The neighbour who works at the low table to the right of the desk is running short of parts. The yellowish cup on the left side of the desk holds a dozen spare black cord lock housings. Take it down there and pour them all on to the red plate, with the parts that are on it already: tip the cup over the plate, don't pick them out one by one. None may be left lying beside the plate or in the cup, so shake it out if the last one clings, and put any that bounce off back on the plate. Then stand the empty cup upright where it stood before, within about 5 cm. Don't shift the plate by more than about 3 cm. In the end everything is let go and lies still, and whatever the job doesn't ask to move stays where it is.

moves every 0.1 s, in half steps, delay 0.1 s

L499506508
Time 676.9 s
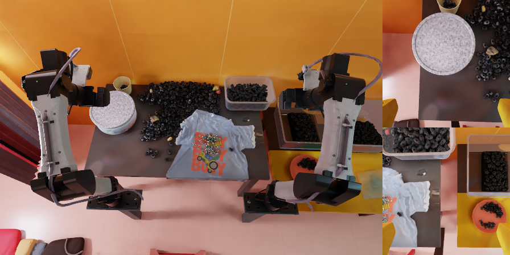C561 R594660364501589546600500497094 L416659368500589546600499501094

L497512516
L495526536504500498493
L492538555506500498493
L493548563504500496491
L495552565504500494494
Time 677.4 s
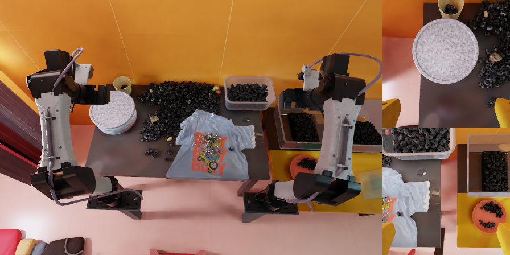C561 R594660364501589546600500497094 L415664375499587549600500501085

L495552567506500494492
L499550564505500492494
L499550566505502492492
L499552566505502492494
L499552566503502492492
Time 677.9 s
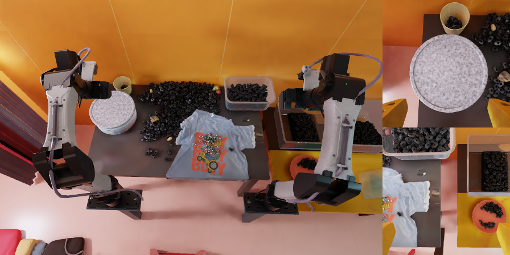C561 R594660364501589546600500497094 L412675390500585553600499501073

L499552566503502492494
L499552568505502492492
L501554566505502492494
L501554566505500490492
L499554566505500490494
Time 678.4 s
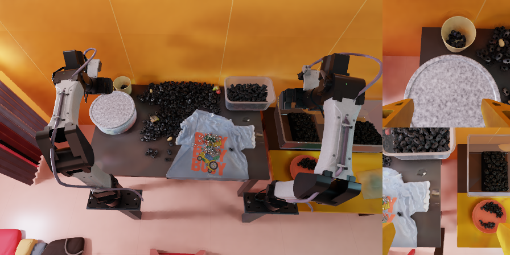C561 R594660364501589546600500497094 L410686405502582556600497501060

L499554566503502492492
L499554566503502492494
L499550568505502492492
L499534566509502491494
L500516556510502493500
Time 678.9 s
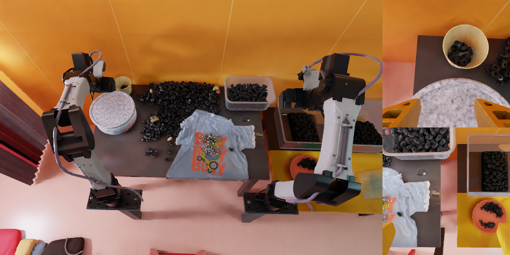C561 R594660364501589546600500497094 L408701416504582557600494501047

L502502552510502493495
L500494552512502495495
L500492550514502495500
L501492542512502495500
L503492538510502495500
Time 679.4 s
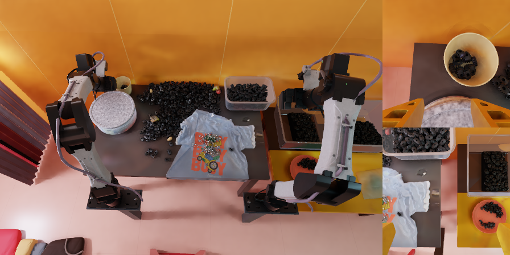C561 R594660364501589546600500497094 L408706422506581558600493501043

L503486536510502497500
L501486536510502497500
L501486536510500497500
L501488536510500495500
L500488532510500495500
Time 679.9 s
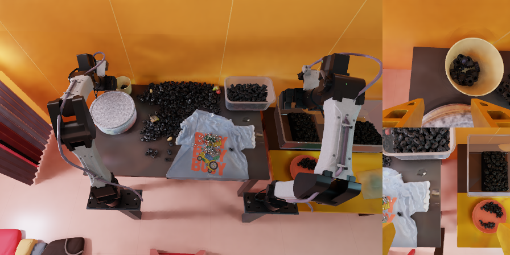C561 R594660364501589546600500497094 L407708425506581559600492501043

L500484528510502497500
L502480524508502497500
L504478524508502497500
L504478524508502497500
L502480522508502497500
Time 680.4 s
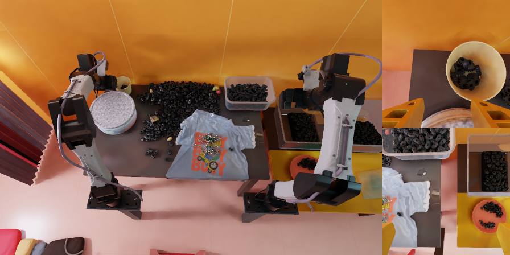C561 R594660364501589546600500497094 L407707427506580560600492501043

L501486514506502498500
L503492510
L502496506
L500498504
hold
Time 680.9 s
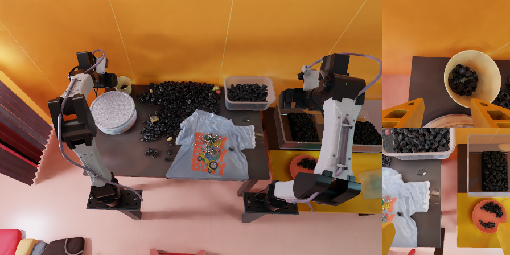C561 R594660364501589546600500497094 L407706429507578562600491500043

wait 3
L501510508
L501520516
L502538524
L502546526
L504546524
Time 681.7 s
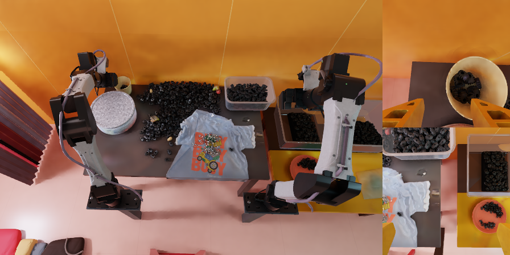C561 R594660364501589546600500497094 L407710433507578562600491500043

L506536522
L505526518
L505518516
L505512510
L505512508500500502495
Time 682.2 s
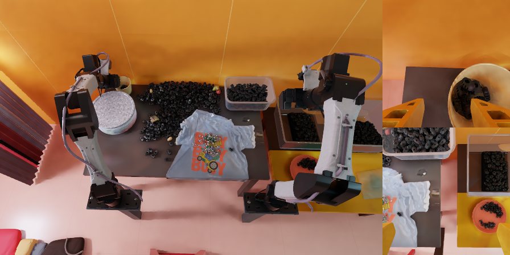C561 R594660364501589546600500497094 L407716436508578562599490500043

L505514508500500502495
L505516510
L505520508
L505516508
L502508504
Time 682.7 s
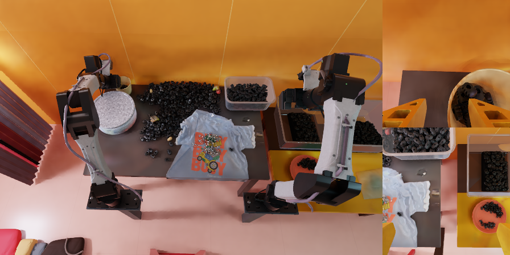C561 R594660364501589546600500497094 L407719438508578562599490500038

L502504502
hold
hold
hold
hold
hold
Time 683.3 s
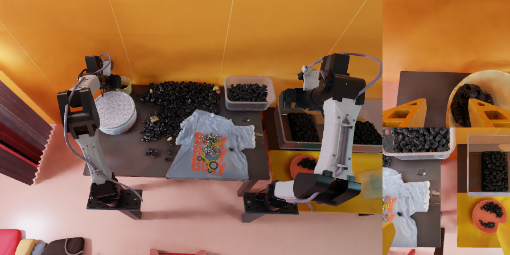C561 R594660364501589546600500497094 L408719439508578562600490500038

hold
hold
hold
hold
hold
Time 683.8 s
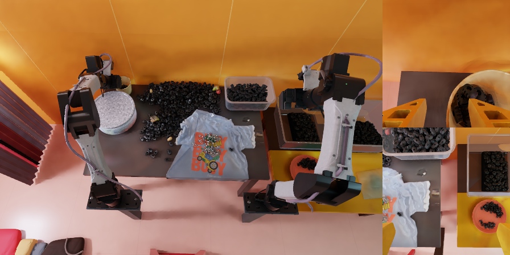C561 R594660364501589546600500497094 L408720439507578562600491500038

L502502498500500500495
L504504498500500500495
L504506498500500500493
L504506496498500498493
L504508494498500498493
L504506494498500498493
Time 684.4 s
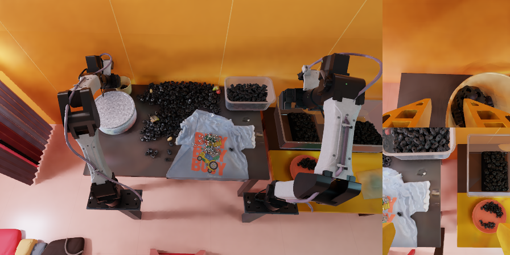C561 R594660364501589546600500497094 L408719439507577563600491500027

L504508494498500498493
L504508494498500498493
L504508494498500498493
L504508494498500498493
L504508494498500498493
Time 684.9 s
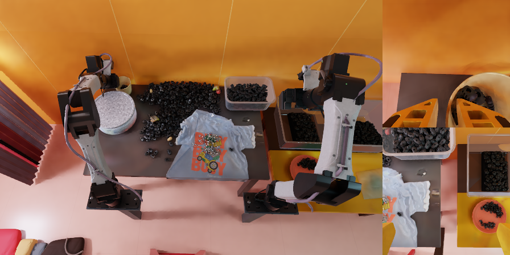C561 R594660364501589546600500497094 L408719439507577563600491500014

L504508494498500498495
L504508494498500498495
L504508494498500498495
L504508494498500498495
L504508494498500498495
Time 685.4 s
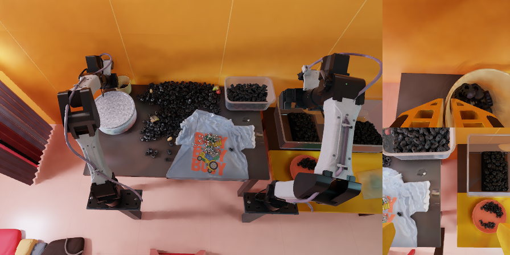C561 R594660364501589546600500497094 L408719439507577563600491500006

L504508494498500498495
L505494492498500498507
L507480487
L516438479
L528396472
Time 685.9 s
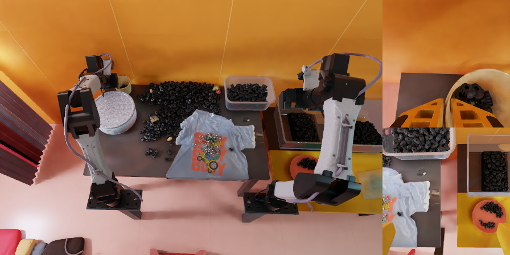C561 R594660364501589546600500497094 L408719438507579561600490501006

L536372473
L535352489514500503500
L528362496516498503500
L522388494514498501500
L510424493510498501500
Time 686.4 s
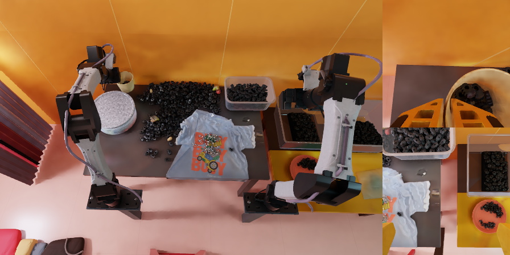C561 R594660364501589546600500497094 L416703435508580560600491500006

L503448492508498501500
L499454492506498502500
L499454492506498502500
L499454492508500499500
L500452496510500499500
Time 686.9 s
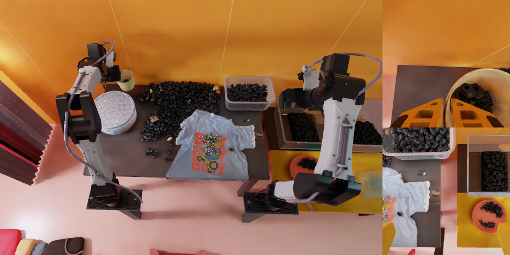C561 R594660364501589546600500497094 L416702434507580559600491501006

L502456496508500499500
L500470496
L500490498
hold
L500504500
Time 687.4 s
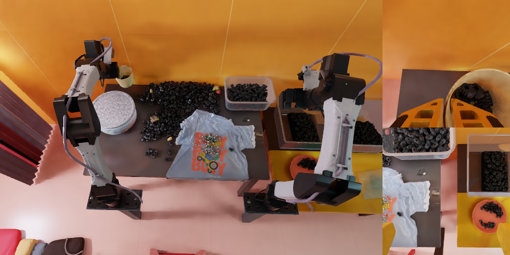C561 R594660364501589546600500497094 L416696434506578562600491501006

L500504500
hold
hold
L502504502
L502504500
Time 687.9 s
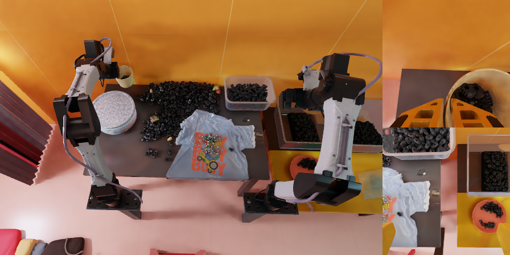C561 R594660364501589546600501497094 L416696434507578562600491500006

L500506500
L500504500
L500504500
L500504500
L500506500
L500504500
L500504500
L500504500
L500504500
R490502503502498502500 L506504496500502500500
R480506505506496502500 L511504491500504500500
R459514513512490505500 L528504478500510500500
R439516515521484508500 L544504467500514500500
R425512510525482512500 L565498451500520502500
R414512506527480516500 L574488446502524502500
R408514507527478518500 L578482442504528502500
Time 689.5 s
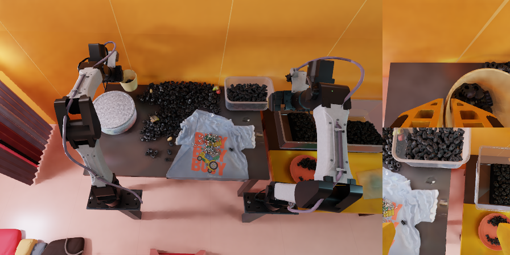C561 R584665370494583556600502508094 L424698428512579560599490494006

R408520505525478518500 L576486442504528502500
R410520503523478518500 L574492440502528502500
R410520501523478518500 L574496440502528502500
R412520497523478518500 L576498440502528502500
R411522495523478516500 L576498440502528502500
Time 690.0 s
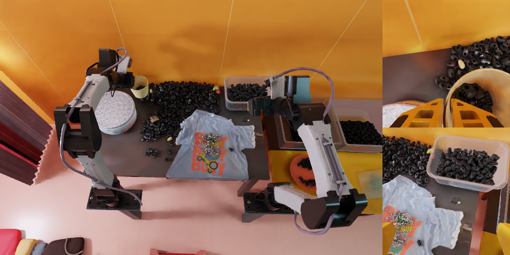C561 R566671373477570568597507525094 L439695417522579558597489477006

R413522492521478516500 L574498440502528502500
R415524492521478516500 L574498440502526502500
R419524490521478516500 L572498439502526502500
R419526488521480514500 L572500439502526502500
R421524484523480514500 L570502439502526502500
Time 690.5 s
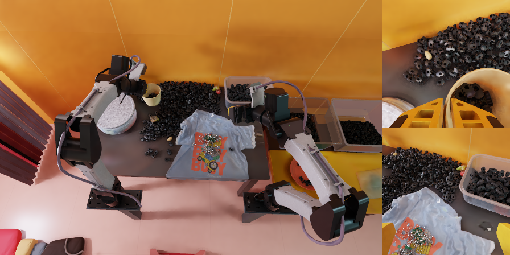C561 R547678375459554574590510542094 L455694407531578554592490461006

R423526484523480512500 L570504439502526502500
R427528483521482512500 L569504437500526502500
R429528485521482510500 L569504437500526502500
R429536485519482509500 L567504437500526502500
R429546485517482507500 L567506435500526502500
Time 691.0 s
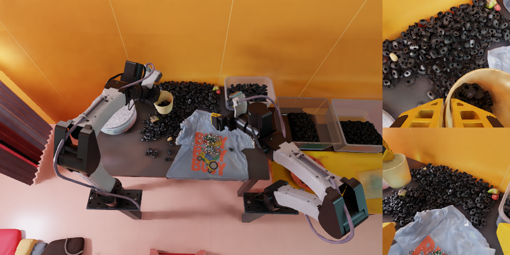C561 R529682373442534574581509559094 L470692397540577549584490447006

R429548483519482507500 L560508439498524502500
R428548481519482507500 L552510444498522502500
R432548479516482505500 L533512455498516502500
R440544480514484501500 L519514464498512502500
R457536483512490499500 L508514473498508504500
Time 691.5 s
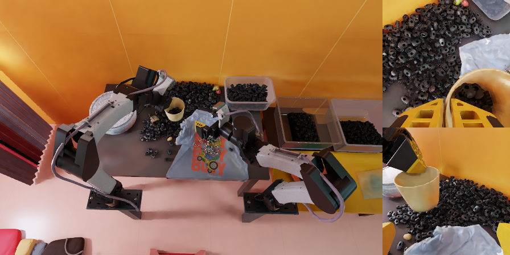C561 R513689370430517569571506571094 L481691389546577544577490437006

R465528487510494497500 L502512478498506504500
R471522488508496497500 L499512480
R475518490506498498500 L497512482
R479516492506498498500 L497512482
R483512493 L497512482
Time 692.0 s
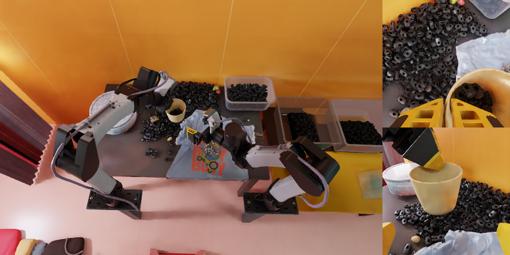C561 R506694367426514566567503574094 L481692388546577543576490436006

R488508495504500500500 L497508488
R488506495 L497506492
R488506495 L498504496
R486508495 L498504498
R488502497
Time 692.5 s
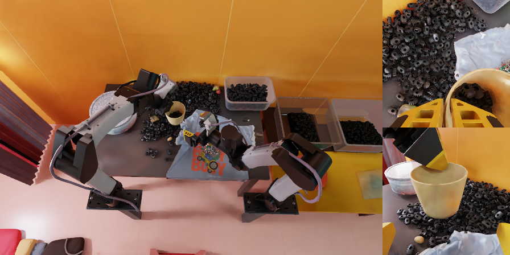C561 R503696366426514566566502575094 L481693387546578542575491435006

R492498501
R496492502
R496490504
R496490502
R496490502
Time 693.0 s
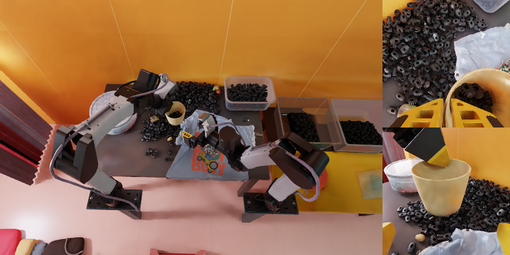C561 R503697366426514566567502574094 L481693386546578542575491435006

R496490502
R496492502
R496492502
R498492502
R498494502
R498494502
R498494502
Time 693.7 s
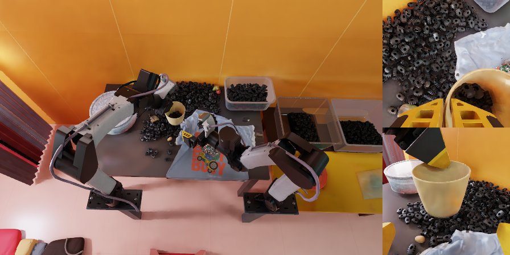C561 R502696366426513566567501574094 L481693387546578542575491435006

R498496502
hold
hold
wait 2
R490502507
R481504511502498500500
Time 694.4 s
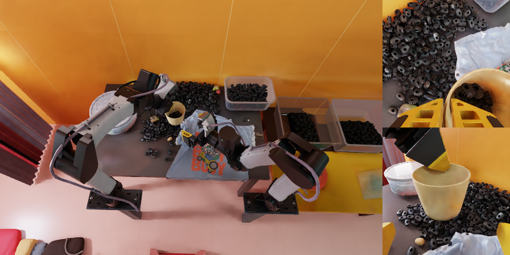C561 R502696366426513567567501574094 L481693387546578542575491435006

R460506527
R446510534
R445508536500496498500
R464504523
R471502520
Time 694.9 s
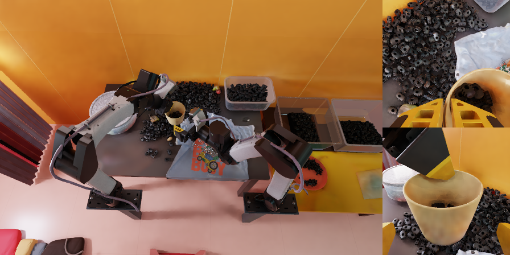C561 R492696373426511566566500575094 L481693387546578542575491435006

R473508518
R473512518
R477512514
R481510511
R486510505
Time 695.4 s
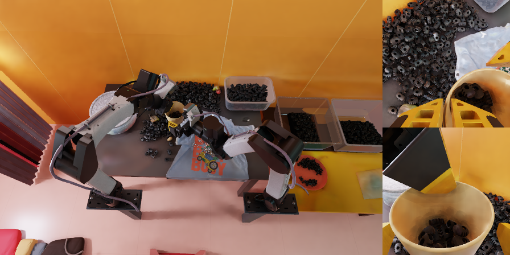C561 R488696378426511566566500575094 L481693387546578542575491435006

R488510505
R488512505
R484510507
R484512507
R490512503
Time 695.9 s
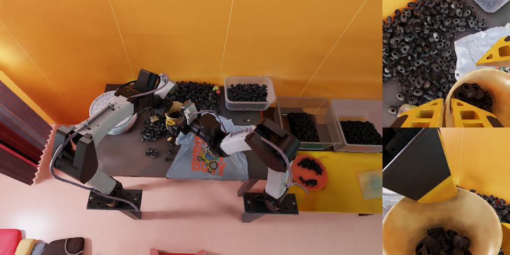C561 R485696380426511566566500575094 L481693387546578542575491435006

R494512498
R496512496
R496512496
R496512496
R498512496
R498510498
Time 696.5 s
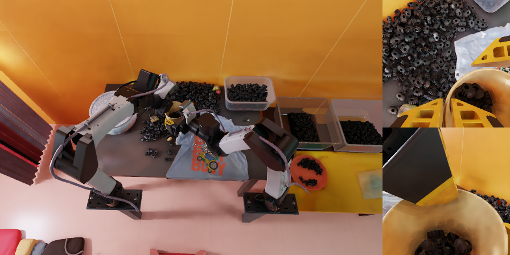C561 R485697380426512566566500575094 L481693387546578542575491435006

R498504498
hold
hold
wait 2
R500500500500500500495
R500500500500500500495
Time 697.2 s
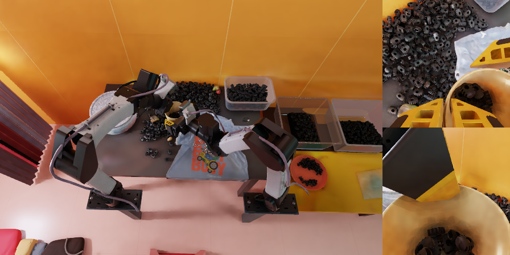C561 R485697380426513566566500575092 L481693387546578542575491435006

R500500500500500502492
R500500500500500502492
R500500500500500500492
R500496500500500502492
R502496502500500502492
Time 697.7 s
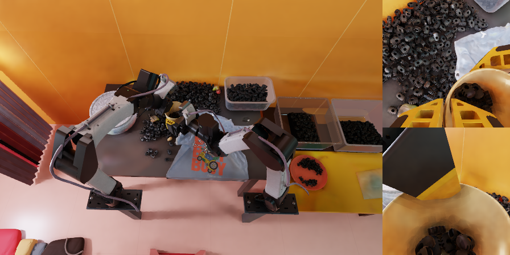C561 R484698380426513566566500575081 L481693387546578542575491435006

R500496500500500502495
R502496500500500502495
R502498500500500502506 L498496498500500500534
L496492496500500500534
R502498500 L483470483500500500518
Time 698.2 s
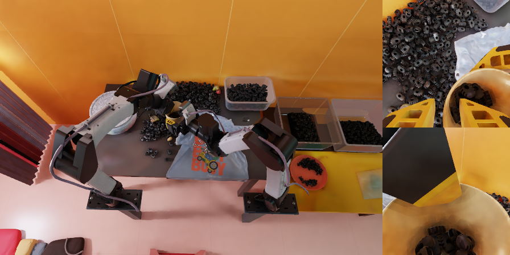C561 R484697380426513566566500575081 L481693386546578542575491435038

R506502502 L470450470
R506500502 L468436470
R534502501500502500500 L473434486508502495500
R562504503498504498500 L482442495508502495500
R569506505 L492456501506502496500
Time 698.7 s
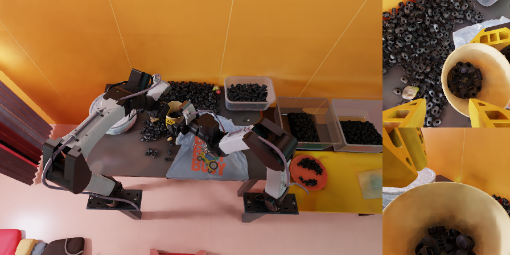C561 R487699380426514566566500575081 L475685379545580541576491435039

R579490506500506500500 L498468506504502496500
R582476502504504504500 L503474510504502496500
R590478501504504504500 L503478510504502496500
R594482501502504502500 L503480510
R592484499502504500500 L503480510
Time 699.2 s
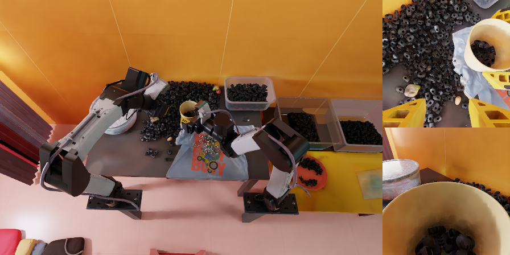C561 R504700383430515570571502571081 L474684379545579541576491435039

R590482497502502498500 L501480510
R590484495500502496500 L503486508
R592490491498502494500 L502494504
R587492489497500492500
R587494487495500492500
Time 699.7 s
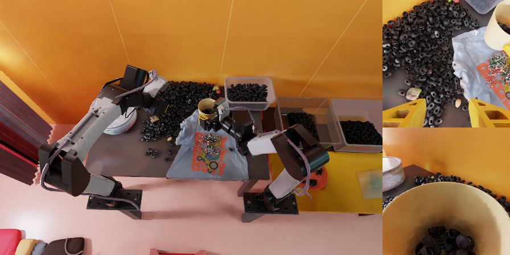C561 R523699385435519573575503566081 L475681380547577542575491434039

R587494485497500492500 L500504502
R585494484497500492500 L500504502
R583498482497498492500 L498504502
R583498480495498492500 L500504500
R581500478495498492500
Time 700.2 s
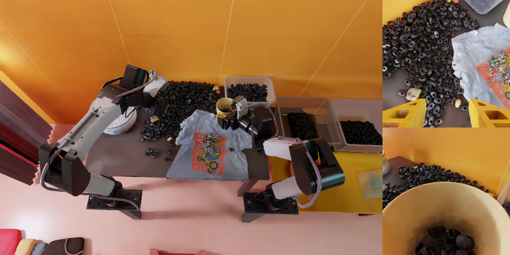C561 R542699385440527575579503562081 L475681380547578542575490435039

R578498476497498492500
R578500474497496490500
R576500474497496490500
R574494476501496492500
R573486479503496492500
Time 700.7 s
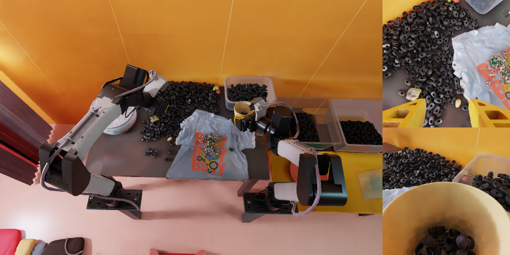C561 R559702383445536575582506557081 L475681380547578542575490435039

R573482481505494492500
R573476485507494491500
R575474484507494491500
R573476483507496491500
R571480481506498494500
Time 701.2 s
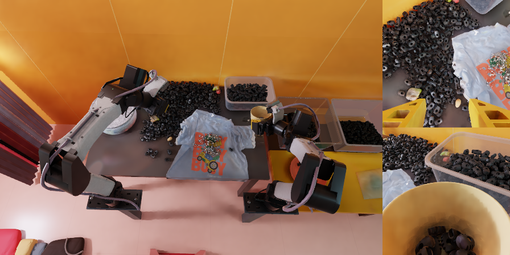C561 R577705379449544574585509553081 L475681380547578542575490435039

R571486481500500498500
R573492479494504504500
R573498479493506509500
R572502477493510511500
R570504475491510513500
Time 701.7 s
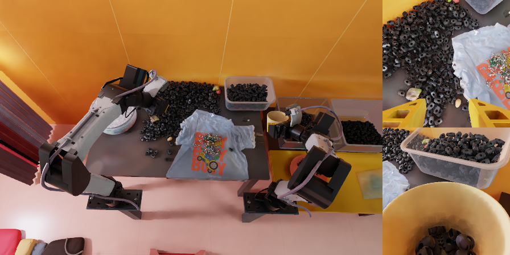C561 R596706373455551573589519542081 L475681380547578542575490435039

R570506471489512513500
R570508471491514513500
R570512471491514513500
R568516469491516513500
R566520467489516513500
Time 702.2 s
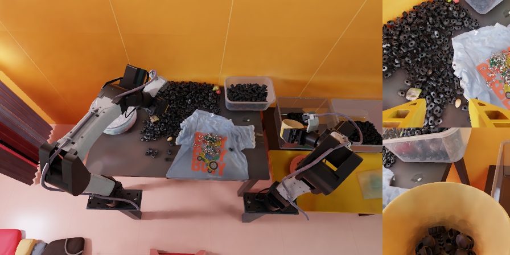C561 R611712366459557571591535525081 L475681380547578542575490435039

R563524463489518513500
R561532461487518513500
R559540459485520513500
R555546458485520515500
R551552456485522515500
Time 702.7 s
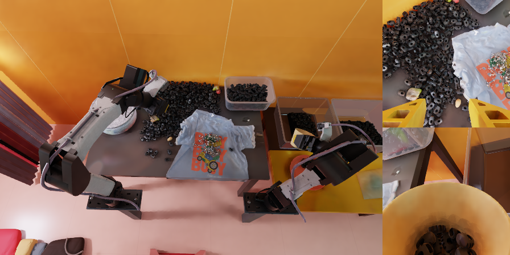C561 R624720359463560571589546506081 L475681380547578542575490435039

R543556457487522517500
R537560457487524519500
R531562464490524521500
R526558468492522521500
R516546475493518519500
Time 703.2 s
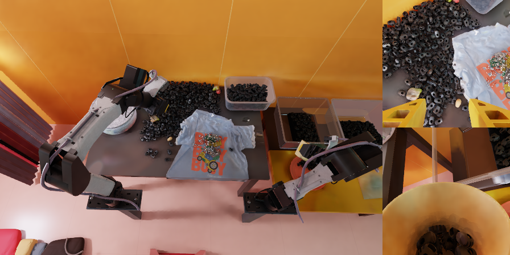C561 R632733351467563570582557488081 L474681380547578542575491435039

R511538481495516516500
R509530485497516512500
R503528488497514512500
R497526486497512514500
R491524487497510516500
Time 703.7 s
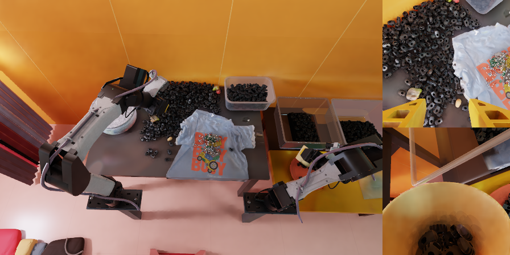C561 R635740349469563571578560481081 L474681380547578542575491435039

R491520487497510514500
R491516489499508512500
R491516489499508510500
R489520487499508512500
R487516489499508512500
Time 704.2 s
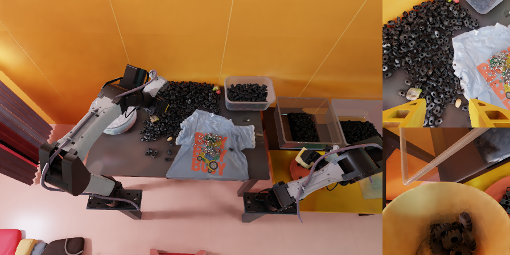C561 R636743348470563572575562477081 L474681380547578542575491435039

R485512489499506512500
R485506491499506510500
R485504491499504508500
R485504491499504508500
R483504491501504508500
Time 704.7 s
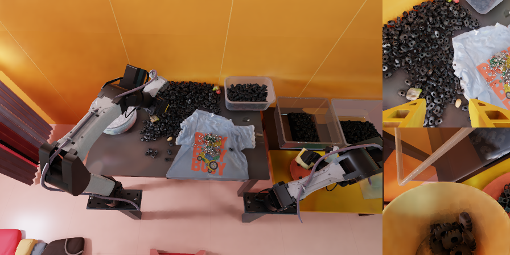C561 R636744347470563572573563475081 L474681380547578542575491435039

R485502491500502506500
R492500495
R496498500
R496498500
R496498500
hold
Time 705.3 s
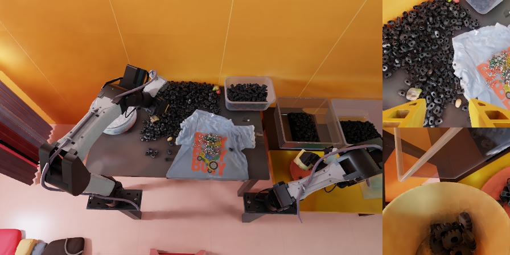C561 R634745346469563572572565474081 L474681380547578542575491435039

hold
hold
R500502502498506506500
R500508500497512510500
R502518494492522523500
R505528488488528533500
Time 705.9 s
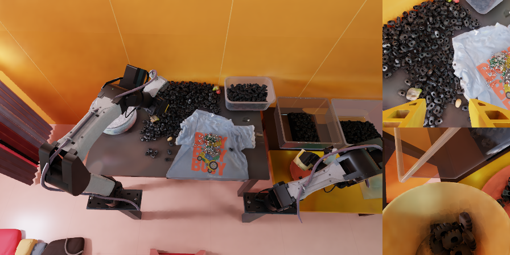C561 R634745346470562572570566472081 L474681380547578542575491435039

R512536477485534539500
R520538470483534539500
R530536470483534537500
R538536473482534533500
R531530482482532533500
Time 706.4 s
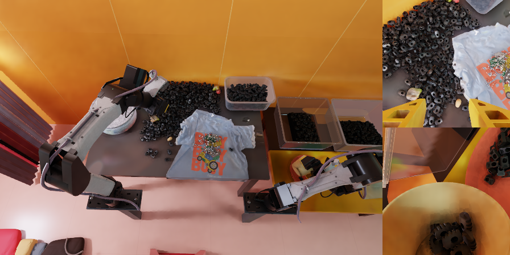C561 R636754340470561574541578453081 L474681380547578542575491435039

R525526488482530533500
R522518496482528531500
R522514500482528531500
R520508504482528531500
R521504506482528531500
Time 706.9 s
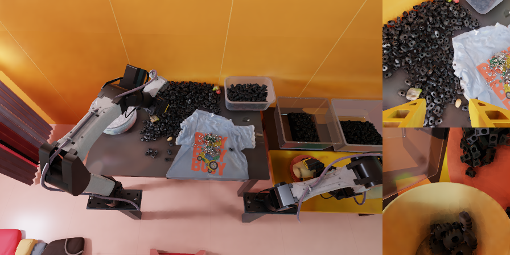C561 R637757339470560574515580441081 L474681380547578542575491435039

R519500509482528531500
R519498513482528531500
R519494513482528531500
R521490514482528531500
R521488516482526529500
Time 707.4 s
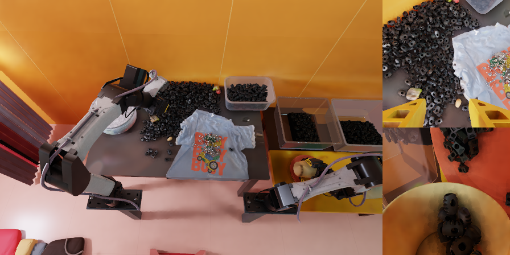C561 R638757340470560574485574434081 L474681380547578542575491435039

R523486518484526529500
R525482516484526527500
R527480516484526527500
R525480518484526527500
R527478518484526527500
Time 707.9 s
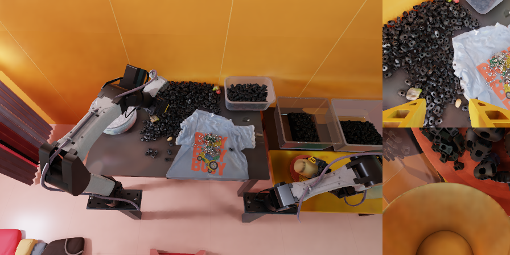C561 R638756341469561573459561432081 L474681380547578542575491435039

R527478518486522521500
R529478516489520515500
R527478514492512507500
R525480514496506500500
R527480514498502494500
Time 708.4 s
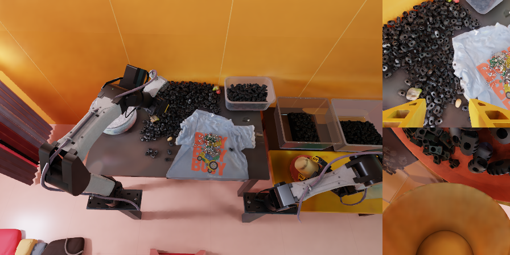C561 R639756342469561573443550434081 L474681380547578542575491435039

R525480514497500492500
R525480512499498490500
R525480512499498490500
R523482510499498490500
R514488505
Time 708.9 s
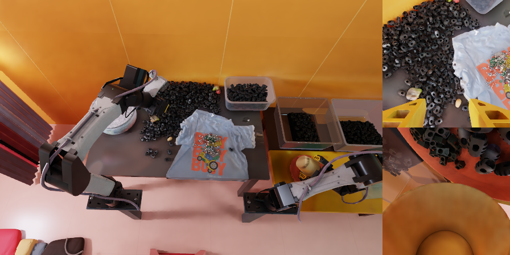C561 R641754343470561573445551434081 L474681380547578542575491435039

R506496502
hold
hold
hold
hold
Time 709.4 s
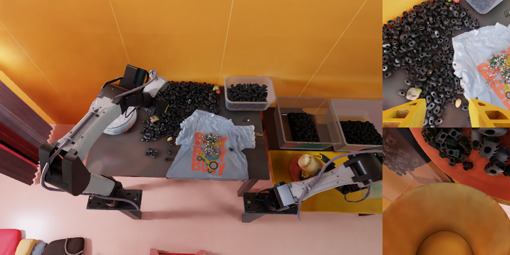C561 R642753344471562573445552434081 L474681380547578542575491435039

R498492500500498498500
R496484502502494496500
R495456510505486486500
R493434517508478477500
R493432517510476475500
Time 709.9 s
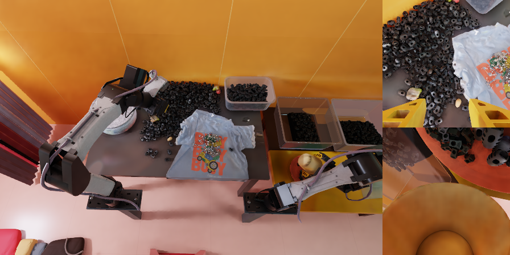C561 R641747345469562572450553432081 L474681380547578542575491435039

R488432521512474473500
R480436524514472473500
R478436526514474473500
R470438530514472473500
R458440531514472475500
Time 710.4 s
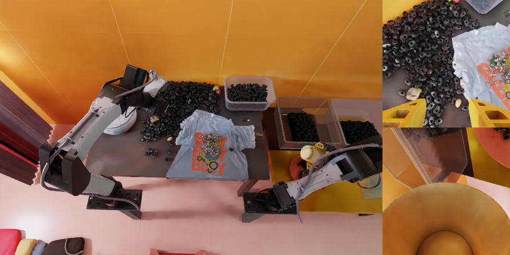C561 R638732350468563570472565429081 L474681380547578542575491435039

R454448529512474479500
R444452528513474481500
R438456531513472481500
R436460529513474483500
R434464529513474483500
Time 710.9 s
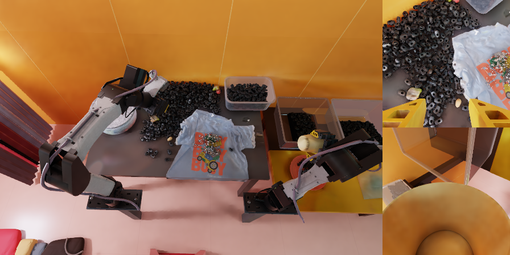C561 R629719358466564569497573431081 L474681380547578542575491435039

R430466527513474485500
R430472527511476487500
R430474527515476485500
R428478527517474485500
R432482525515478489500
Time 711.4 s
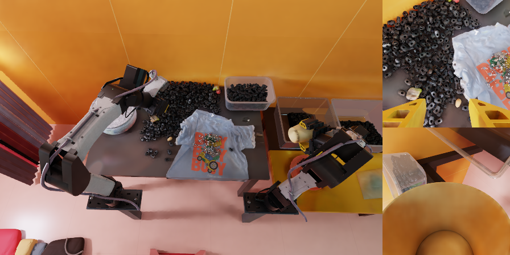C561 R616711365462563568520577440081 L474681380547578542575491435039

R428484525517478491500
R424484524517478491500
R425488520516480495500
R423490518518480495500
R421492518518478495500
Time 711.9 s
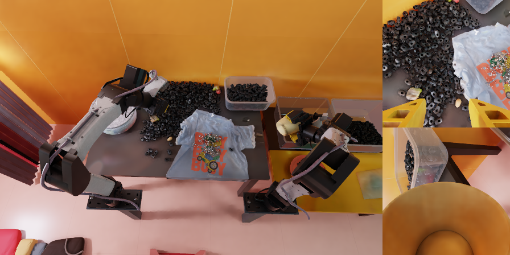C561 R603705372459558570540581457081 L474681380547578542575491435039

R423496514516480497500
R423496514516480495500
R419500512516480495500
R425504510514482495500
R426508507514484493500
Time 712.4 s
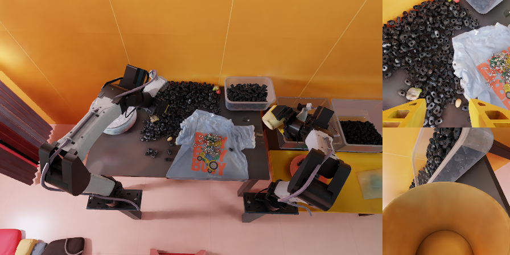C561 R586700377451549572553582479081 L474681380547578542575491435039

R426512507513486489500
R430514505511488489500
R432516505511488489500
R432518507513488487500
R436520505513490487500
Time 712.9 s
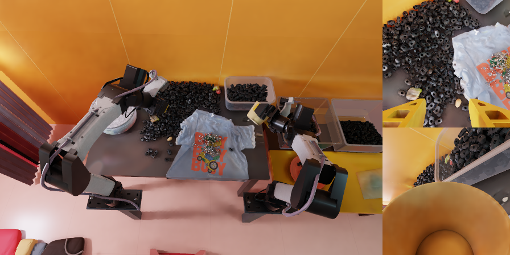C561 R569697380445542572562579501081 L474681380547578542575491435039

R434522503515490487500
R432522503517492485500
R438524503513492485500
R438528505513494483500
R438530507517494483500
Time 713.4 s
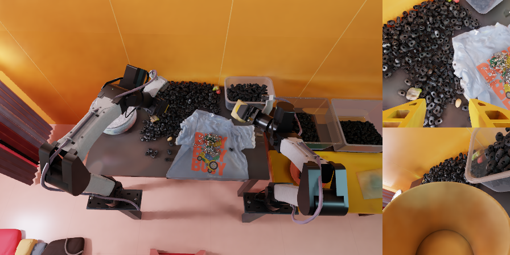C561 R552694382439534572567571524081 L474681380547578542575491435039

R440538504513494481500
R442548502512494479500
R438544505518494477500
R442544504516496477500
R440546502516496477500
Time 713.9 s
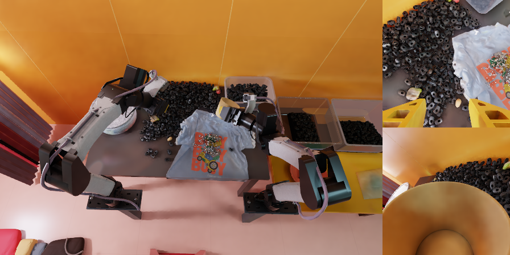C561 R535693382433527569568559543081 L474681380547578542575491435039

R438540505522496476500
R442538506522498476500
R440536506522498476500
R436530509526498476500
R437522513528498478500
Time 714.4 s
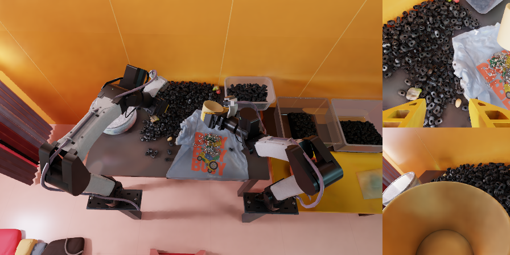C561 R519697380429523567569544558081 L474681380547578542575491435039

R435514515530498478500
R435512515531498480500
R431512513533498480500
R431516511533500480500
R428518509532500478500
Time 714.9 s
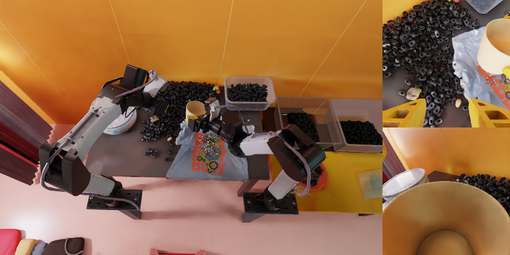C561 R502696379426515565567524570081 L474681380547578542575491435039

R428518509530500478500
R431518511529500480500 L500502502
R431516511525500480500 L502506504
R449520510519502483500 L513520511
R465520511513504487500 L522534520
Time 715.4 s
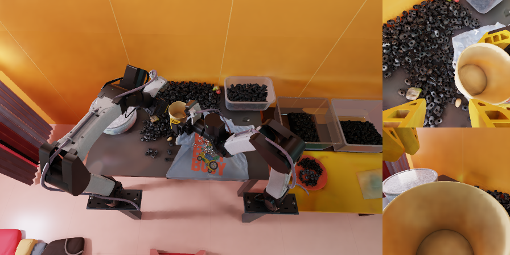C561 R486695377423511563563506577081 L475682380547578542575491435039

R485526513507506489500 L517532519
R495528514503508492500 L517532515
R499528514501508492500 L517524515
R499526514500506494500 L519522515
R499526512500504494500 L517524511
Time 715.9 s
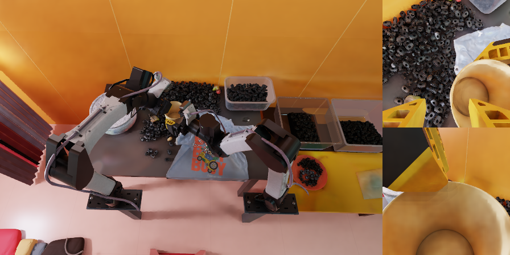C561 R484695378424510564564502577081 L478688384547578542575491434039

R501528512500504494500 L513520511
R503524510500504494500 L509512509
R503512508 L509512507
R502500506 L513512509
R500498504 L513514509
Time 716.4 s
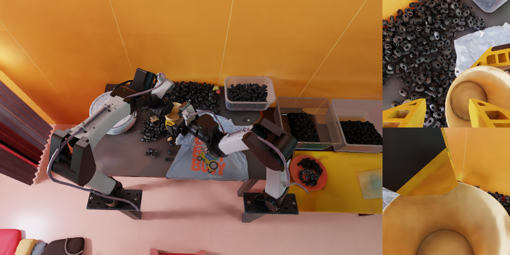C561 R484698379425513565565500576081 L479691385546578542575491435039

L513516509
L508512505
L506506504
L504502504
L504502504
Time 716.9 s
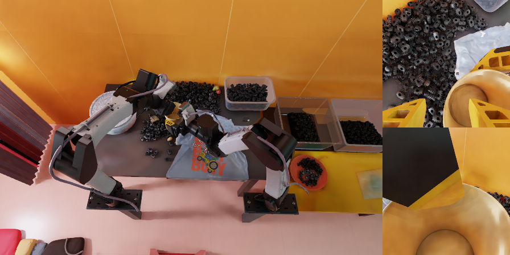C561 R484698379425513565566500576081 L480693386546578542575490435039

L504502504
L504502504
L504502502
hold
hold
hold
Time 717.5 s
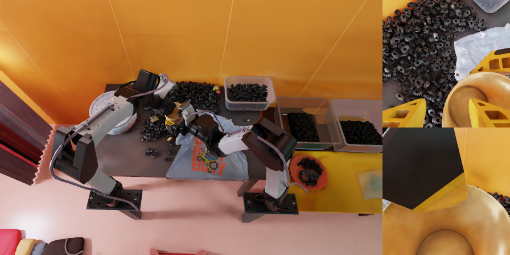C561 R484698379425513565566500576081 L481693387546578542575491435039

hold
L498504498500500500495
L496508496500500500495
L496508496500500500493
L498500498500500500493
L498494500502500500493
L498494500502500500493
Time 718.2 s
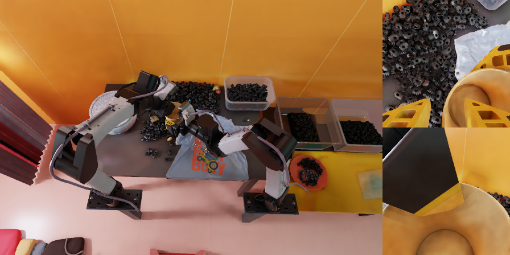C561 R484698379425513565566500576081 L481695386546578542575490435028

L498494500502500500493
L498494500502500500493
L500494500502500500493
L500494500502500500493
L500494500502500500493
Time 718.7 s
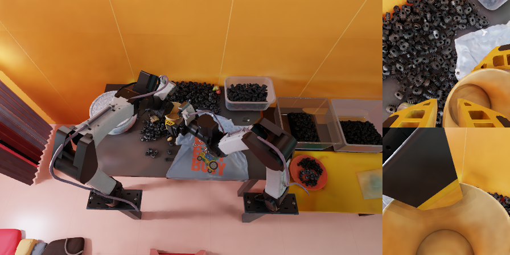C561 R484698379425513565566500576081 L481695386546578542576491435015

L500494500502502500494
L500494500502502500495
L498494500502500500495
L498494500502500498495
L498494500502500500495
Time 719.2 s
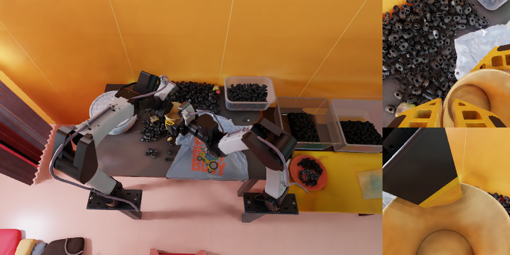C561 R484698379425513565566499575081 L481695386545579542576490436008

L500494498502504500495
L502494498502506500495
L502494498502506500495
R504502496498500500514 L504494498502506500507
R506502494498500500513 L504494498502506500500
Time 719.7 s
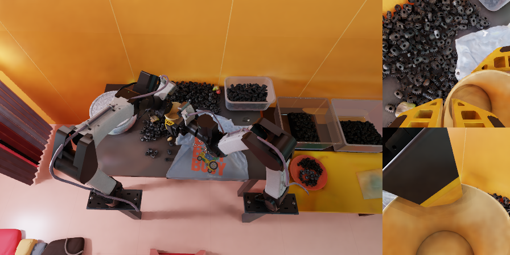C561 R484698379425513565566499575086 L481695386546578542576491435007

R532498478498500500507 L500496500
R557494464 L498500502498496498500
R561492461 L498500504496494498500
R568472471498506498500 L483500517496486498500
R578468476494512494500 L470498530496482496500
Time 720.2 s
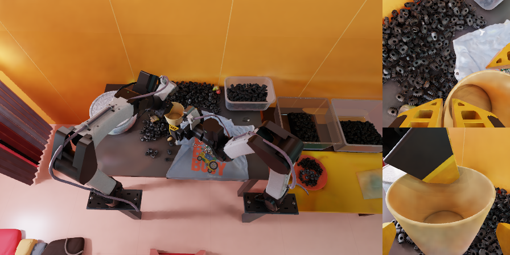C561 R490699374425515565566500575093 L481694386547578542573493432007

R593468481487520487500 L452496550498474496500
R598462491485528485500 L441494565498468496500
R600458503485534485500 L437492573498466496500
R603458510487538483500 L436494577496466498500
R602456517487540483500 L431500575494464498500
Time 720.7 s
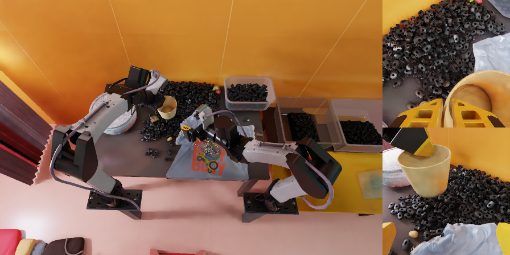C561 R508694369438536570575501566093 L470692395541577549582493443007

R596440525489540485500 L429502573494462498500
R592426529493540488500 L427504572494462498500
R592426527493538488500 L425506570494460496500
R592432523491538487500 L423508570496460496500
R594436523491538485500 L421508568496460498500
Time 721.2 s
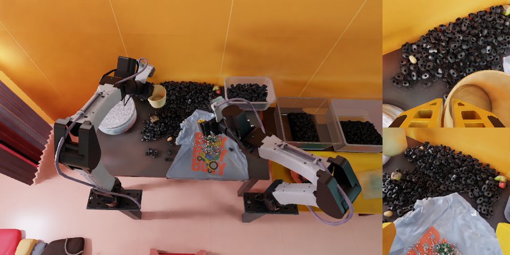C561 R525688371461555574587497549093 L457691407532577555590492458007

R594436521493538484500 L421508568496460498500
R596436519493538482500 L419506570496460498500
R597438515491536483500 L417510568496460496500
R597440515491536483500 L415514565496460496500
R597450513491536481500 L414518561494460496500
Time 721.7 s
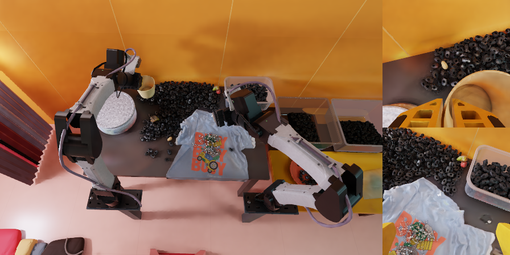C561 R541679373482567572594490532093 L444691417523577560596493473007

R595460509486536477500 L412518561496460496500
R597466505484536475500 L412522559496462496500
R599466505486536475500 L410526557496462496500
R598466501486534475500 L412534555496468496500
R600468497486534475500 L412538553496474496500
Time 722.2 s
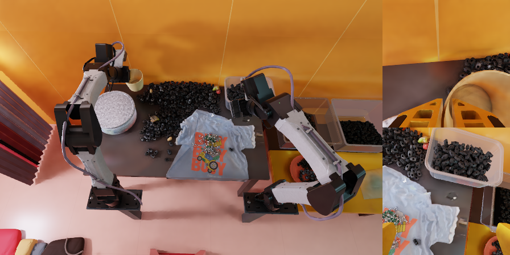C561 R560671373510579561597479512093 L428693427512577562599492491007

R588472495488530477500 L419546546498480498500
R572476497491524481500 L429548541498486498500
R556482496495518484500 L448542534498490496500
R540488497497514488500 L460540531500494496500
R530492496499510490500 L470536526502494496500
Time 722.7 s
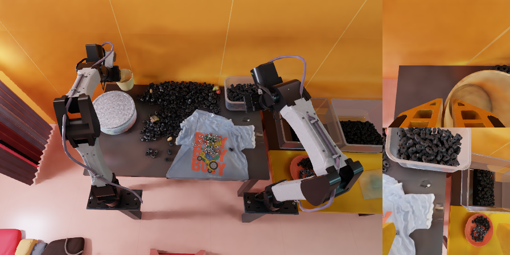C561 R571668372524582553596471501093 L416701432508578562600492497007

R524494498499508490500 L474536524500494496500
R522494496499506490500 L475540518498494496500
R522494496497506490500 L477542516496492496500
R522494496497506492500 L479538514498492494500
R516496499500504494500 L481540511496492494500
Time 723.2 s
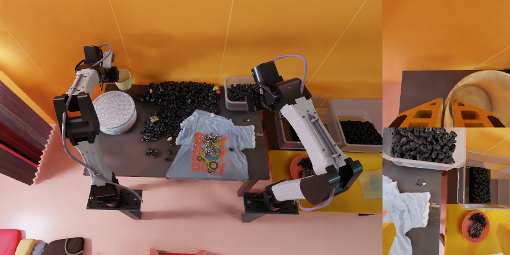C561 R572667372527581552595469500093 L413703435508577563600493496007

R510498499 L481544509496492494500
R506500498 L481550507494492494500
R504500498 L482548505494492494500
L484546503492492495500
L486544501492492495500
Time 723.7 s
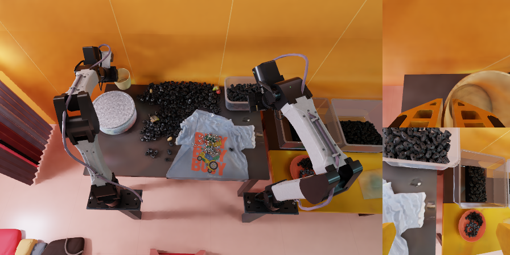C561 R574667372529581551594467498093 L412704436508576565600493496007

L486544501492492495500
L486542501492490495500
L486542501492490495500
L488536501494492494500
L492518501496492496500
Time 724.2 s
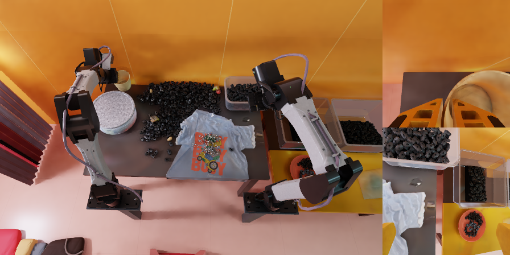C561 R574667372529581551594467498093 L411708436508578562600492497007

L496506500
hold
hold
hold
hold
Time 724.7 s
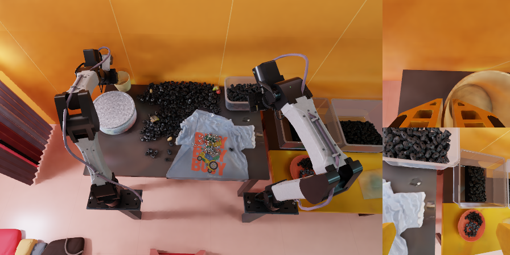C561 R574667372529581551594467498093 L411709436508578562600490500007

hold
hold
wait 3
L500510502
L500520504
L498534506
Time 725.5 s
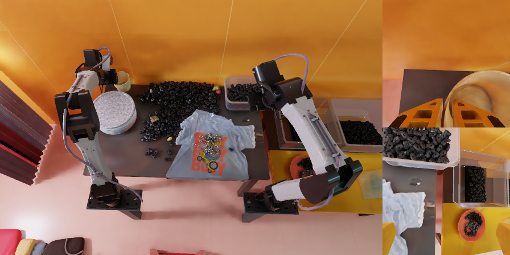C561 R574667372529581551594467498093 L410710436507578562600491500007

L498542504
L498544500
L498538498
L498528498
L498518498
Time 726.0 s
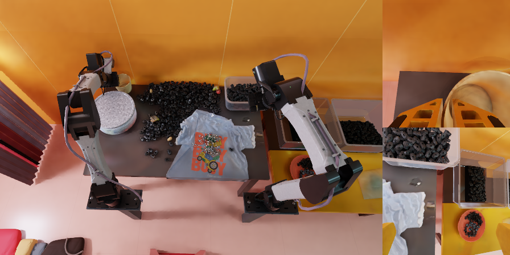C561 R574667372529581551594467498093 L410716438507578562600491500007

L498518498
L498522498
L496526498
L498526496
L498520496
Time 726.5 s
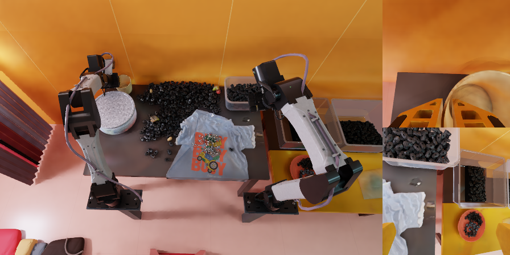C561 R574667372529581551594467498093 L410719439507578562600491500007

L498512496
L498508496
L498506496
L498506496
L498506496
L498506496
L498504498
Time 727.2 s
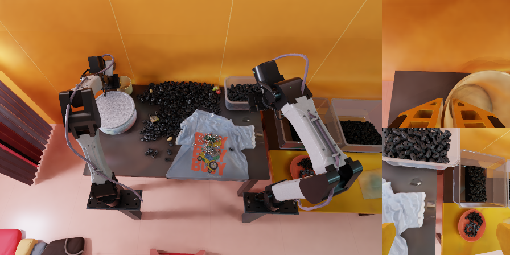C561 R574667372529581551594467498093 L410720438507578562600491500007

hold
hold
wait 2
L500500498500502500533
L500500498500502500533
L499488490500502498517
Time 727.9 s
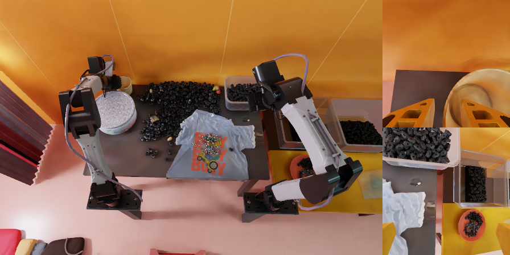C561 R574667372529581551594467498093 L409721438507578562600491501039

L501474486
L500448472
L499418462
L497394456506500502500
L495380458510500503500
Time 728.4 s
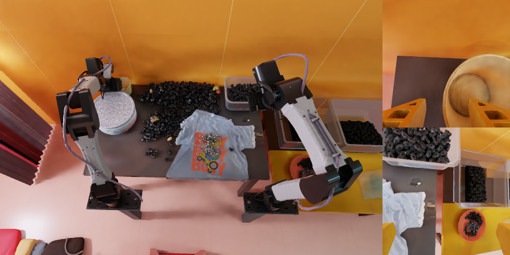C561 R574667372529581551594467498093 L408718432508581558599489501039

L497380458510500503500
L499386456510502501500
L499404464508502501500
L500418470508502501500
L503440482506502502500
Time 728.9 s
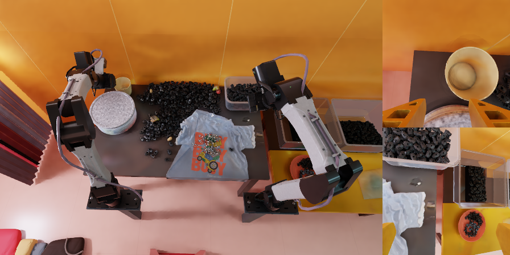C561 R574667372529581551594467498093 L407702424507580560599490501039

L503452492508502501500
L504458496508502501500
L504458496508500501500
L504458496508500501500
L502458496508500501500
L502464496506500500500
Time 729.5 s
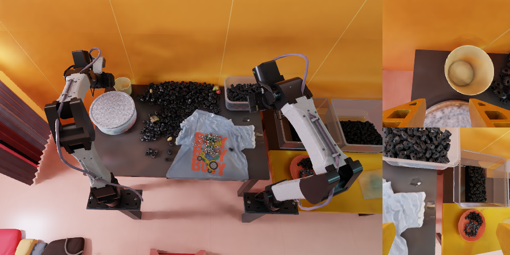C561 R574667372529581551594467498093 L407699423507579561600491500039

L502480498
L500492502
L500496502
L498496504
L498496504
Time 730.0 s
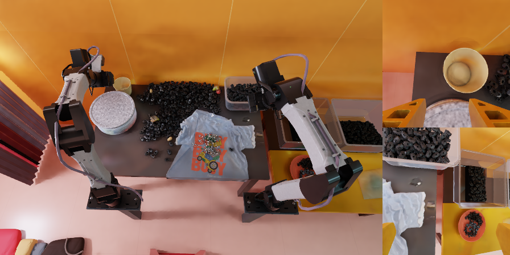C561 R574667372529581551594467498093 L407697423508578562600490500039

L498496504
L500496504
L500496504
L500496504
L500498504
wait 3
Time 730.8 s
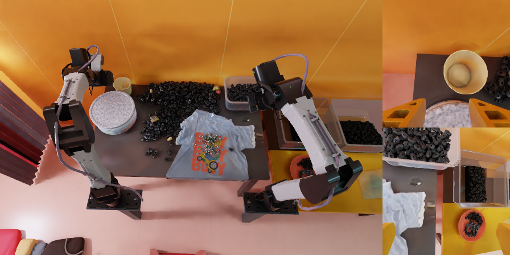C561 R574667372529581551594467498093 L407696423508578562600490500039

hold
hold
hold
hold
hold
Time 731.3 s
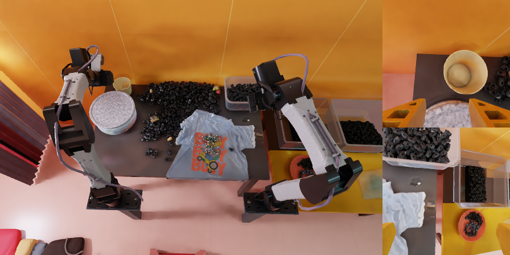C561 R574667372529581551594467498093 L407696423508578562600490500039

hold
hold
hold
hold
hold
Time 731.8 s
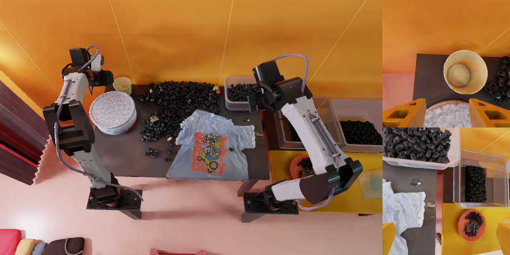C561 R574667372529581551594467498093 L407696423508578562600490500039

done
